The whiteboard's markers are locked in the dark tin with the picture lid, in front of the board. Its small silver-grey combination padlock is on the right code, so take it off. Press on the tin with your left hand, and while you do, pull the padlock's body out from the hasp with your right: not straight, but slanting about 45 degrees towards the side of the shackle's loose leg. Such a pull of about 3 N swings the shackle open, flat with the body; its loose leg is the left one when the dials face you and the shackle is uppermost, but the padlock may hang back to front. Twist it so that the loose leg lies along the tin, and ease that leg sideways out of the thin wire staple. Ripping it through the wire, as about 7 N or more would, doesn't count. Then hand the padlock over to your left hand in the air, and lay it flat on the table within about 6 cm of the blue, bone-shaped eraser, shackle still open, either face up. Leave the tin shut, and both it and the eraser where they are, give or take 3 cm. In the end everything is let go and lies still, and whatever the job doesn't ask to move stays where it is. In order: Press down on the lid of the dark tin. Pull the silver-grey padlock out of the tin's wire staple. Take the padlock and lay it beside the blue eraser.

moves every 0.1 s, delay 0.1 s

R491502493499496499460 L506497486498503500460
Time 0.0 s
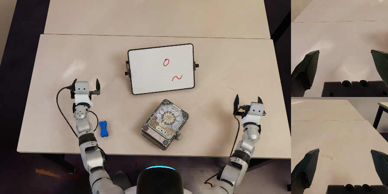C568 R607758359512513598599499488082e576744275 L439759377497522597600505503082e455744286

R483504486498491499460 L511495473497507501460
R476502483498488499471 L518485465497510500467
R482498490499491500490 L514483479499507499486
R481498490499491500500 L517485478499507499495
R480501487498490500500 L517489473498507499500
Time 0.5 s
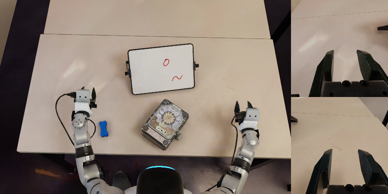C568 R600760354501517599600496499041e576748268 L443758366504528596600507494035e452750277

R476502482498488500500 L519489464497509499500
R484500488499491501500 L513489476498506499500
R484500488499491501500 L515491477497506499500
R482502485498490500500 L518493473496507499500
R478503481498488499500 L522494465495509499500
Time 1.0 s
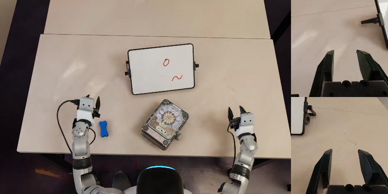C568 R592762348486520597599497515041e577750262 L450755354514532594598508483035e449752269

R485499488499492499500 L515494476498506499500
R486500487499492500500 L517494478498506499500
R484502484498491500500 L521496475496507500500
R479504480497489499500 L527497469494508500500
R486501487498492500500 L517497478496505500500
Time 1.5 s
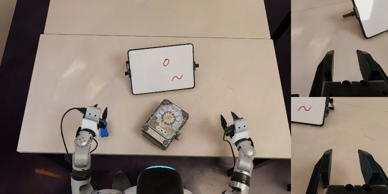C568 R583764341472524593595496530041e577751256 L459753343525537589595507471035e447753262

R486501487498492500500 L519499480496505500500
R484503484498491500500 L524501479495506500500
R479504480497489499500 L531502474494508500500
R486502487499492499500 L520503481495505499500
R486501487498492499500 L522503483495506500500
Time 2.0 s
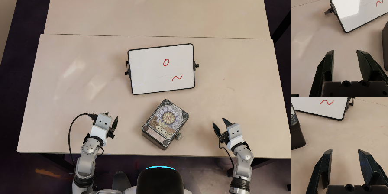C568 R573765334458528586589496545041e578751251 L472751333535542584591507459035e448754261

R484503484498491500500 L527504484494506500500
R479505480497489499500 L536505481493508500500
R487503487498493500500 L524507485494506500500e502500505
R486502487498492500500 L524508487494506501500e503500507
R484504484497491499500 L531508487493508500500
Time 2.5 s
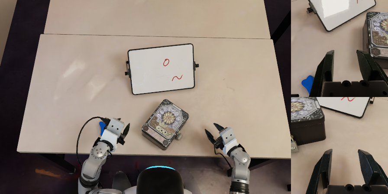C568 R565767329447531579582497557040e578750247 L482751327540546579587507451035e452756266

R480506480497489499500 L541508486492510499500
R487503486498493499500 L527510488493507501500
R487504487498492499500 L529511490493508501500
R484505485497491499500 L533511493493507500500e509499514
R481507482497490499500 L540510492492510500500
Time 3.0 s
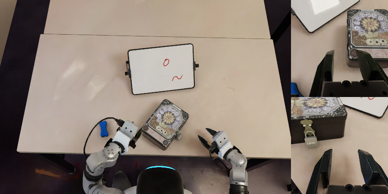C568 R558769323437534570574498568040e579750245 L495752324547550572582505443035e455755271

R486505486498493499500 L530510492492507499500
R489505490498494499500 L525508494493506499500
R490504492498494499500 L521508496494505500500e496494507
R491505492498495499500 L521507498495505499500e494492508
R493504493498496499500 L517507498495504499500
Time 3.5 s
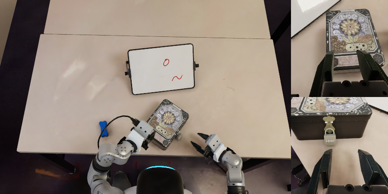C568 R550771318429537560565499576040e579750244 L507754322553555564576503435035e458754277

R494503494499497499500 L515505499496503498500
R496503495499497499500 L510504502497501500500
R497503496 L507504502e494493506
R498503496498498500500 L507504502497500500500e492491506
R497502496 L508505501497501499500
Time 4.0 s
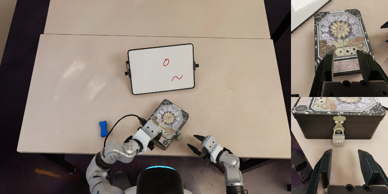C568 R546772316426538556560499580040e579750244 L512755322555558561573503431035e457751280

R497503496498498500500 L510503500496501498500
R499502497 L505503501
R502502498 L501501503
R503502499
R504502499
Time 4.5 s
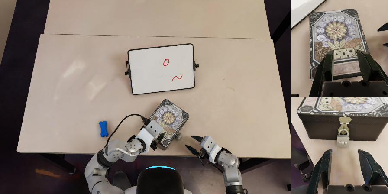C568 R545772315425539553558500582040e579750245 L516756322557558558571501430035e457750282

R503502500
R503501500
R503501500
R503500500
hold
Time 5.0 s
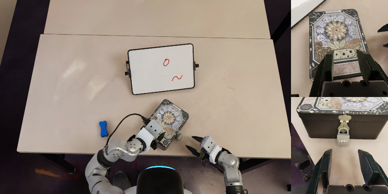C568 R545772315425539553558501581040e579750245 L516756322557559558572499430035e457750282

hold
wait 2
R492506505 L498509500
R484511509501501500500 L497517500
R485512507 L496514504
R485512506 L498510504503500501500
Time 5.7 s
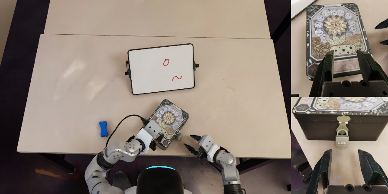C568 R543774317425539554559501581040e577751246 L515760321557560556572497430035e457752279

R486510507 L499509503503500501500
R484510507 L498510502
R489507503 L499505502
R491505503 L499505502
R491504504 L500505501
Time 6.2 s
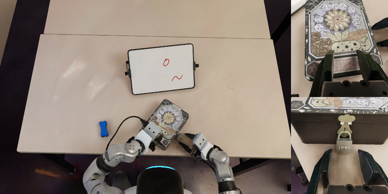C568 R539778320426539554559500581040e575753249 L515764322557559557572498430035e455753276

R489504505 L499507501
R491504503 L499505502
R491503503 L499507502
R492503503 L498510501
R491502503 L497512500
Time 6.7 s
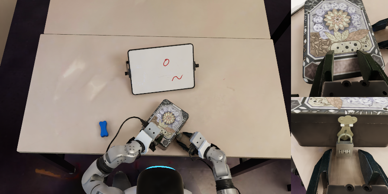C568 R537779321426539554559500580040e574754250 L515765322558557558572498430035e454753275

R493502501 L496511499
R495500501 L496511498499500504500
R496500501 L496511497498500504500
R496499500 L495511497498500504500
R495499500 L495511497498500504500
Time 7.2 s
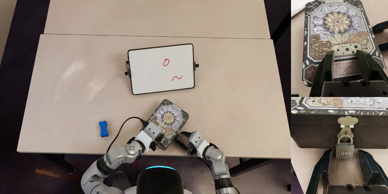C568 R536780322426540554559500580040e573754251 L516765323559555559572498430035e454753274

R496499500 L495511497498500504500
R498500500 L495511497498500504500
L495511497498500505500
L495511497498500505500
L495511497498500505500
R500500500500500500460 L496512497498500504500
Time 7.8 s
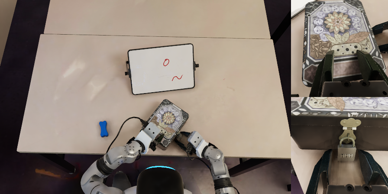C568 R535780322426539554559500581040e573754251 L516765323559555559572497430035e454753274

R500500500500500500460 L496514497498500504500
R500500500500500500474 L496514497498500504500
R500500500500500500476 L495513497498500505500
R500500500500500500476 L495513496497501505500
R500500500500500500476 L495513496497501505500
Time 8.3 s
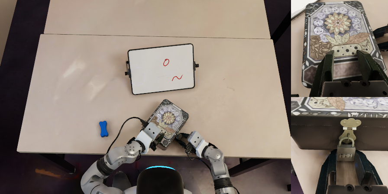C568 R535780322426539554559500581025e573754251 L516765323560553560572497431035e454753274

L495513496497501505500
L495513496497500505500
L495513496497500505500
L495513496497500505500
R502500499496500495490 L495513495497501505500
R503500498492500489490 L495513495497501505500
R505500497490501485490 L495513496497500505500
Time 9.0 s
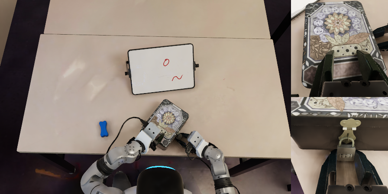C568 R535780322427543553559500581025e574754252 L516765323560553560572497430035e454753274

R505501495489501484490 L495513496497500505500
R505502494489501484490 L495513496497500505500
R505502494489501485490 L495513496497500505500
R505502494490501487490 L495513496497500505500
R504502493491501488490 L495513495497501505500
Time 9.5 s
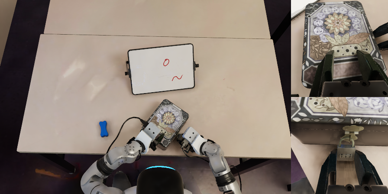C568 R536779320438564545558500581025e577751257 L516765323560553560572497430035e454753274

R504502493493501490490 L495513495497501505500
R503503493495501493490 L495513496497501505500
R502503493496501495490 L495513496497500505500
R501503493497501497490 L495513496497500505500
R500503493497501498490 L495513496497500505500
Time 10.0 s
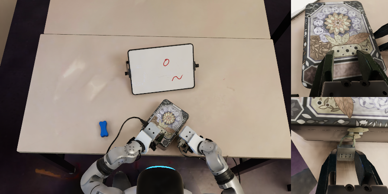C568 R536779319446574541559498580025e578749260 L516765323560553559572497430035e454753274

R499503493 L495513495497501505500
R498503493 L495513495497501505500
R498503493 L495513496497500505500
R498503495 L494513496497500506500
R499503496 L494513496497500506500
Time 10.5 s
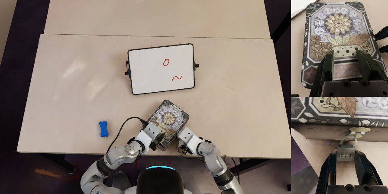C568 R536779317448574542560498580025e578749260 L516765323560553559572497430035e454753274

R499503496 L495513496497500505500
R499502496 L495513496497500505500
R500502497 L495513496497500505500
R500502497 L495513496497500505500
R500502498 L495513496497500505500
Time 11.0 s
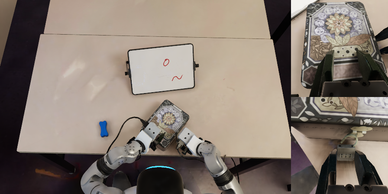C568 R536779317448575541560498580025e578750260 L516765323560554559572497430035e454753274

R500501498 L495513495497500505500
L495513495497500505500
L495513496497500505500
L495513496497500505500
L494513496497500505500
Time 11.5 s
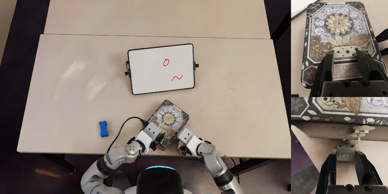C568 R536779316447575540560499580025e578750259 L516765323560554560572497430035e454753274

L495513495497500505500
R500500499500502500490 L495513495497501505500
R500500498501504501490 L494513496497500505500
R499500497501503501490 L495513496497500505500
R499500498 L495513496497500505500
R500500499 L495514496497500505500
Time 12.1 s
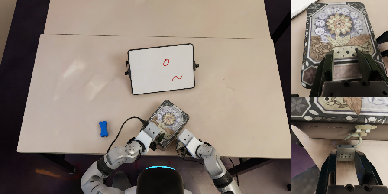C568 R535779316447574542562499579025e577751258 L516765323560554560572497430035e454753274

L495513495497501505500
L495513495497501505500
L495513495497500505500
L494513496497500505500
L495513496497500505500
L495513495497500505500
L495514495497500505500
R500500501496506503490 L495513496497500505500
R500499502492512506490 L495513496497501505500
R500499502488516509490 L495513495497501505500
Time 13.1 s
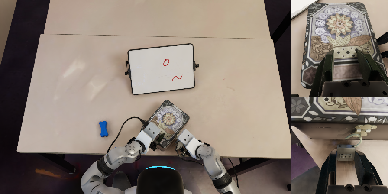C568 R535780315448574542565502576025e577751258 L516765323560554560572497431035e454753274

R500500500500500500490 L495513495497501505500
R500500500500500500490 L495513496497500505500
L495513496497500505500
R498499501498502502490 L494514496497500505500
L495513495497501505500
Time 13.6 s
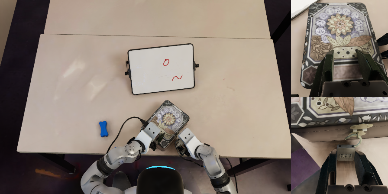C568 R535780315447574542569509572025e574753259 L516765324560553560572497431035e454753274

L495513495497500505500
L495514496497500506500
L495514495497500505500
L495513495497501505500
L495513495497501505500
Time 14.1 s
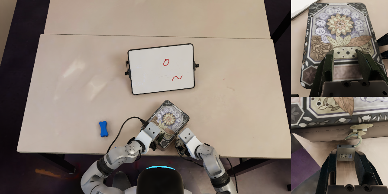C568 R534780315447574541569510571025e574753259 L516765324560553560572497431035e454753274

R503498501500501498490 L494514495497501506500
R506497501498501495490 L494514495497500506500
R506497501499501496490 L494514496497500506500
R503498501 L495513495497501505500
L495513495497501505500
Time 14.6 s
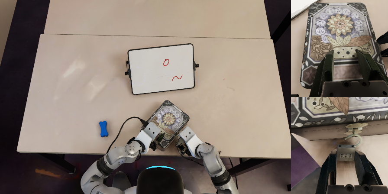C568 R536779315450577540570509570025e575752261 L516765324560553560572497431035e454753274

L495513495497501505500
L495513496497500506500
L495514496497500506500
L495514495497500505500
L495513495497501505500
L495513495497501505500
L494514495497501505500
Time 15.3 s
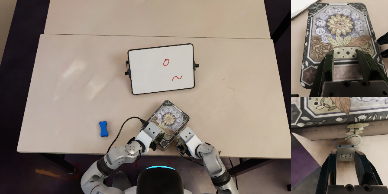C568 R536779315450577540570509571025e575752261 L516765324560553560572497431035e454753274

L494513495497500505500
L494514496497500505500
L495514496497500506500
L495514495497501505500
R499500500498502501490 L495514495497501505500
R499500500497504502490 L495513496497500505500
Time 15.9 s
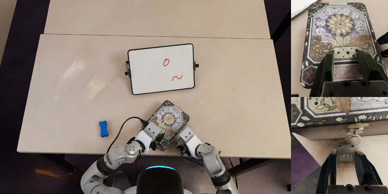C568 R536779315450577540570509571025e574752261 L516765323560553560572497430035e454753274

R499500500495507504490 L495513496497500506500
R500499501494508505490 L495513495497500506500
R499498501493509505490 L495513495497501505500
R500499501493509505490 L495513495497500505500
R499499501493509505490 L494513495497500505500
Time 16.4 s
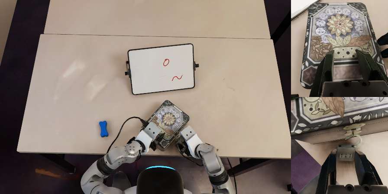C568 R535779315449577540576518563025e572754262 L516765324560554560572498430035e454753274

R500499501493508505490 L495514495497500505500
R499499501493508505490 L495513495497501505500
R499499500493508505490 L495513495497501505500
R498499499493508506490 L495513495497501505500
R496497498493507506490 L494513496497500505500
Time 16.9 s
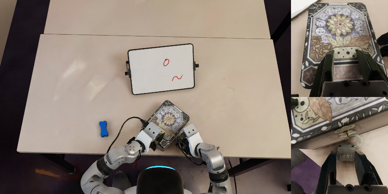C568 R535779316449577539582529550025e570754264 L516765324560553560572497430035e454753274

R497498499494507506490 L494513495497500505500
R497498498494505505490 L494514495497500505500
R500498501496503504490 L495513495497500505500
R500498502497501502490 L495513495497501505500
R503499504 L495514495497501506500
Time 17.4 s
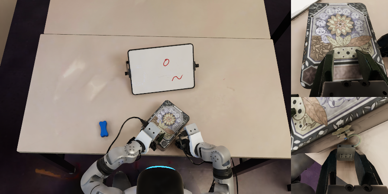C568 R535778316448576539584536542025e572753264 L516765323560553560572497431035e454753274

R503499504e514490502 L494514495497501506500
R502499504e517488501 L494514496497500506500
R498498504 L495513495497500505500
R494498502500499504490 L495513495497500505500
R497498501 L495513495497500505500
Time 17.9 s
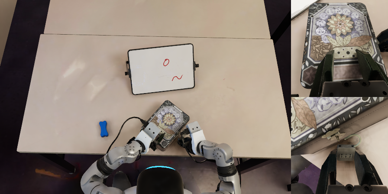C568 R537779317449577538584535541025e576750265 L516765323560553560572497430035e454753274

R498499501 L495514495497501505500
L494513495497501505500
L495513495497500505500
L494514496497500506500
L495513495497500505500
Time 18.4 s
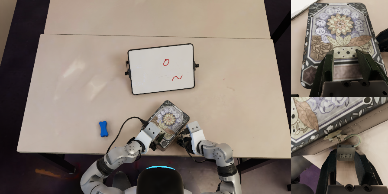C568 R537779318448576538583536541025e576750265 L516765323560553560572497430035e454753274

L495514495497501505500
L495513495497501505500
R504498497 L494498496497500506500
R508496494 L494483496497500506500
R507496495 L496485495497501504500
R504488495508498502490e517489485 L497484495497503496500
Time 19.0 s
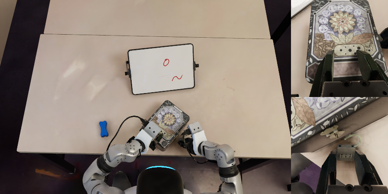C568 R539778316448577538584536541025e578749262 L515762323557558558572499431035e455752276

R504482495515497504490e521487475 L493488496495504492500
R501475495521496505490 L492485496494505489500
R494471498523495507490 L493485496493506488500
R496468503525496505490 L492485497493505487500
R496468504525496504490 L491485497493505487500
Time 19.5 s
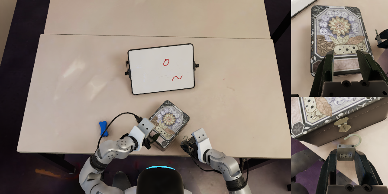C568 R539771313442564550580531552025e583745252 L512757322566556550567485427035e452750276

R494469504525497504490 L491485497493505487500
R493471503524497504490 L490485498493505488500
R491472503524497504490 L490486497493505488500
R490473503524497504490 L490486497493505487500
R488474502524496504490 L490486497493505487500
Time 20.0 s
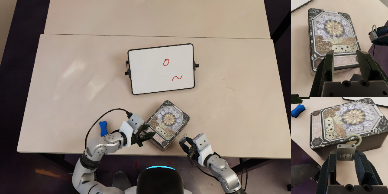C568 R536760314436541565575516564025e583745243 L508752320579548539557465426035e447747275

R486476501523496504490 L489485498493504487500
R485477501523496504490 L489485498493504488500
R485479501522496505490 L489485497493505488500
R484481501521496504490 L489486496493505488500
R483482501521496504490 L490485497493505488500
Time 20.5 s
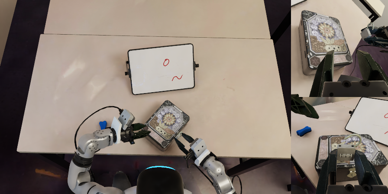C568 R530749315431513571571497570025e578749240 L503747319589536528545448427035e444745273

R482482501521496504490 L492483496493505488500
R482483502521496504490 L493483496493506488500
R481485502521496504490 L500483497493506487500
R480486502521496504490 L506484498493505487500
R486492500514497503490 L506489499495504492500e500497504
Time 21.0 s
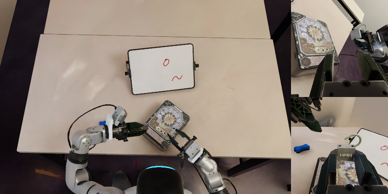C568 R522740318427484566568476570025e572755244 L502740318596521518527432432035e443744274

R487494500512497503490 L508494498496504493500e501499504
R487494501512497503490 L508496500496503493500
R486492501513497503490 L511495499496503491500
R490496499508498502490 L506496500498502495500
R491498499506498502490 L505496500499502496500
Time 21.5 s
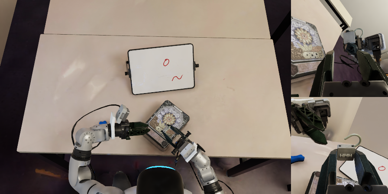C568 R518738319425471559566465566025e567758249 L505739318598513513518425436035e445745276

R491497500506498502490 L505496500499502496500
R490497501508498502490 L506497500498502495500
R490497501508498502490 L506497500498502495500
R490497501507498503490 L506497501499503496500
R492497500506498502490 L505497501499502497500
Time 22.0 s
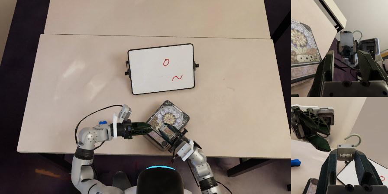C568 R515737320424464555565460564025e564759253 L508739318599507510512422439035e447746277

R494499499503498502490 L502498501
R496499498
R497499497
R497498498
R497498498
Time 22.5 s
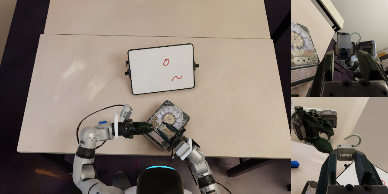C568 R514737320424462553565457563025e563759255 L509738318599505509510421439035e447746278

R498498498
hold
hold
hold
hold
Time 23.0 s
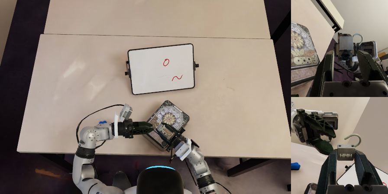C568 R513736320424461552565458564025e563759255 L508738318599505509510421439035e448746278

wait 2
L506500499
L510500499
L512499499
L508499499
L507500500
L508500500
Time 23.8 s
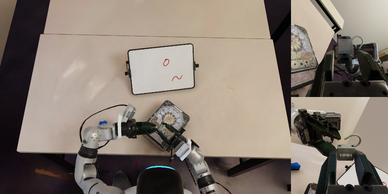C568 R513736320424461552565458564025e563759255 L512738318599506509510421439035e449747278

L510500500
L507500499
L506500499
L506500499e509505502
L505500499e508505502
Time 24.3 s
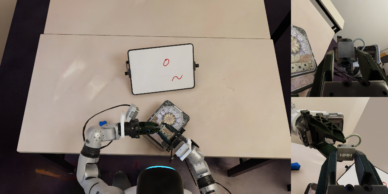C568 R513736320424461552565458564025e563759255 L515738318599505509510421439035e451748279

L502501500
L500503501
L500503501
L500502501
L500502501
L500502501
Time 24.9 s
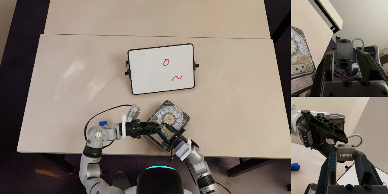C568 R513736320424461552565458564025e563759255 L515738318600505509509421439035e452749279

hold
hold
hold
hold
L500500500500500500466
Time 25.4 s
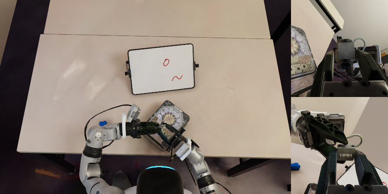C568 R513736320424461552565458564025e563759255 L515738318599506509510421439035e452749279

L500500500500500500466
L500500500500500500477
L500500500500500500477
L500500500500500500477
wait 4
R500500500500500500524
R500500500500500500524
R500500500500500500520
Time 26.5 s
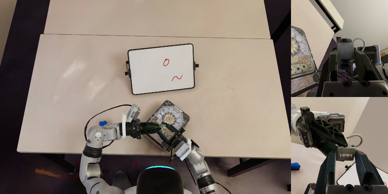C568 R513736320424461552565458564036e563759255 L515738318599505509510421439024e452749279

hold
hold
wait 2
R506504496
R512507492
R519505489 L486503499504502505490
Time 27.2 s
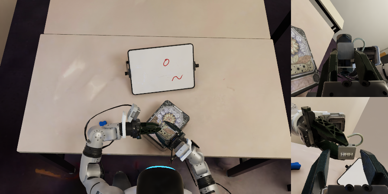C568 R514738318424462552564458564047e564759253 L515738318599505509510421439024e451748279

R522501489 L471506498508503510490
R519498490 L468508498508503511490
R518496490 L466510499508503511490
R518497491 L465512499509503511490
R517498492 L467513501509502511490
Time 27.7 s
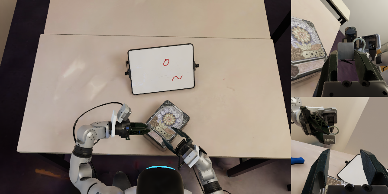C568 R521739314424462552564459564047e567757248 L504741318598518505517430430024e445742278

R514497494 L467515501509502511490
R512498495 L464517501509503512490
R510498496 L466517502508502512490
R507498498 L466518501509502512490
R505498500 L463519501509502512490
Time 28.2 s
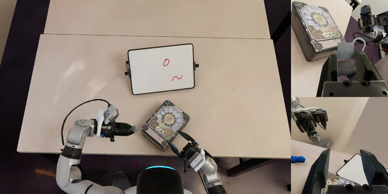C568 R526739311424461552565459564047e570756245 L488747318594535504523446419024e437734274

R503499500 L465518501509502512490
R503499500 L465519502509502512490
R503499500 L463521501510503513490
R503499500 L465519501509502512490
R502499501 L465520501509502513490e495490495
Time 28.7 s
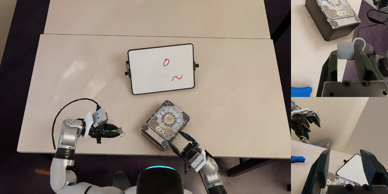C568 R526738311424461552565459564047e570756245 L474755318587549506527463411024e435731271

L462522501509502514490e496490495
L465521500508502513490
L467523501509502512490
L467522501510502512490
L468523500509502512490
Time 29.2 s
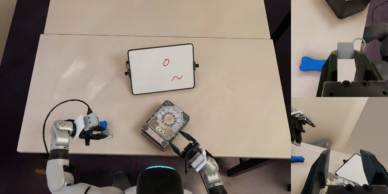C568 R526738311424461552565459564047e570756245 L462762319579561509527479406024e434729270

L477516499505501509490
L482515498504500508490e499496500
L485515498503500507490e499496499
L487514500504500505490
L490511502504499503490
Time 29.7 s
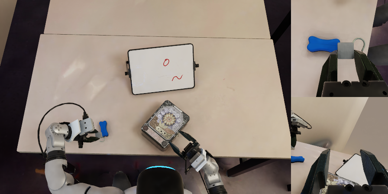C568 R526738311424461552565459564047e570756245 L454770319571570512525490404024e434729270

L490509501503499504490
L490509500502499505490
L490510499502499505490
L490510499502499504490
L489510498502499504490
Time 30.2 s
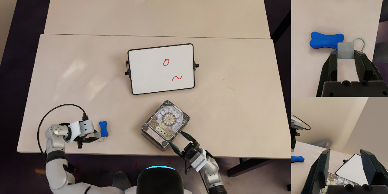C568 R526738311424461552565459564047e570756245 L453773320568572515524497403024e434730271

L491507498501499503490e499495501
L493504498e498494501
L496502498
L497500500
L495499501
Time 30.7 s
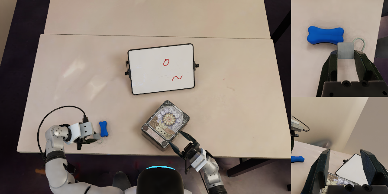C568 R526738311424461552565459564047e570756245 L451775319566574514523498403024e434730271

L495499501
L496499501
hold
hold
hold
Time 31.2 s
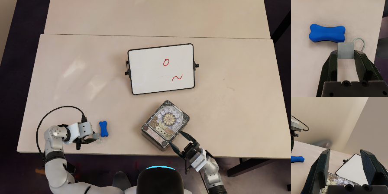C568 R526738311424461552565459564047e570756245 L450775319566573516525499403024e435730272

L493502507
L488504513
L487507511
L485514503496499504490
L490516498497499505490
L495513497497500504490
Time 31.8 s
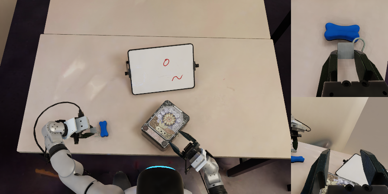C568 R526738311424461552565459564047e570756245 L448776325567572519527501404024e440732280

L497508495497501503490
L499504496498502502490
L501503497498502501490
L501503497
L501503498
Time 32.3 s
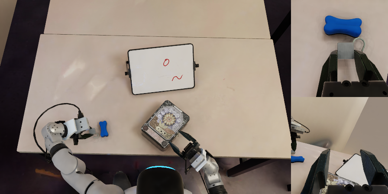C568 R526738311424461552565459564047e570756245 L446778325565574519528500404024e441732282

hold
hold
hold
L500503501
L500505501501500501490
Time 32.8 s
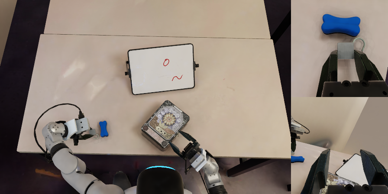C568 R526738311424461552565459564047e570756245 L447779324565574517527499404024e442733282

L500504500
L499502500
hold
hold
L499500499499500499514
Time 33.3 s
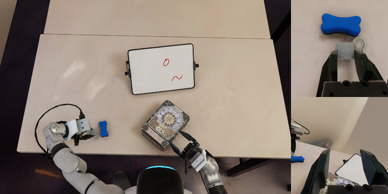C568 R526738311424461552565459564047e570756245 L447779324564575518526500404024e442733283

L500500499499499499510
L500500499499499499508
hold
hold
hold
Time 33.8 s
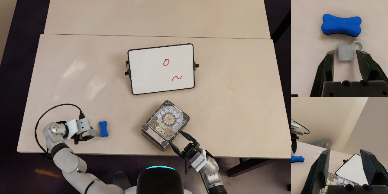C568 R526738311424461552565459564047e570756245 L447779324565574518527500404034e442732282

L499492499500498500500
L499484500500496500500
L501476501500496500500
L506475504501496498500
L500475502501495498500
L498475502502495498500
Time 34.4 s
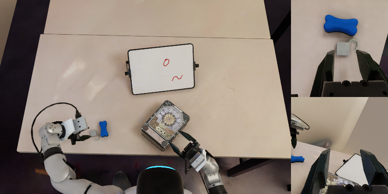C568 R526738311424461552565459564047e570756245 L445773323562576520533498406034e435727274

L496475502502494499500
L494475501502494499500
L498483502502497499500
L500491503
L501496503
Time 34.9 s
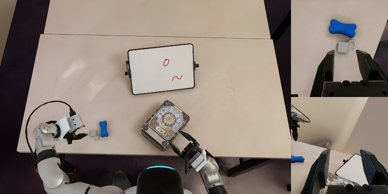C568 R526738311424461552565459564047e570756245 L442765323561575525540498408034e432722270

L500496503
L500496503
L500496503
L500497502
L500498501
hold
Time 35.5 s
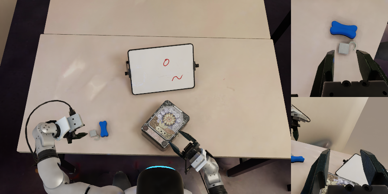C568 R526738311424461552565459564047e570756245 L443764323561574526540500408034e432722270

hold
hold
hold
hold
hold
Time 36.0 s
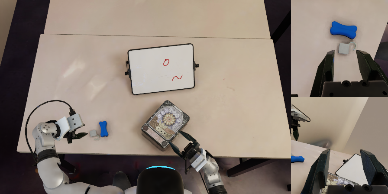C568 R526738311424461552565459564047e570756245 L443763323561575526540500408034e432722270

hold
hold
hold
hold
hold
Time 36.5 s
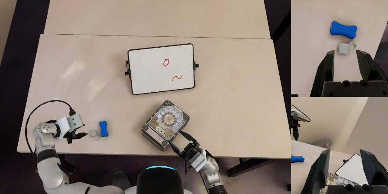C568 R526738311424461552565459564047e570756245 L443763323561575526540500408034e432722270

hold
hold
hold
hold
hold
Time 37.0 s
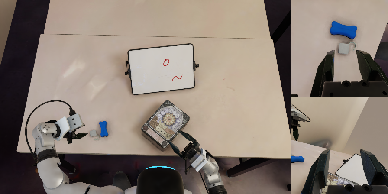C568 R526738311424461552565459564047e570756245 L443763323561575526540500408034e432722270

done
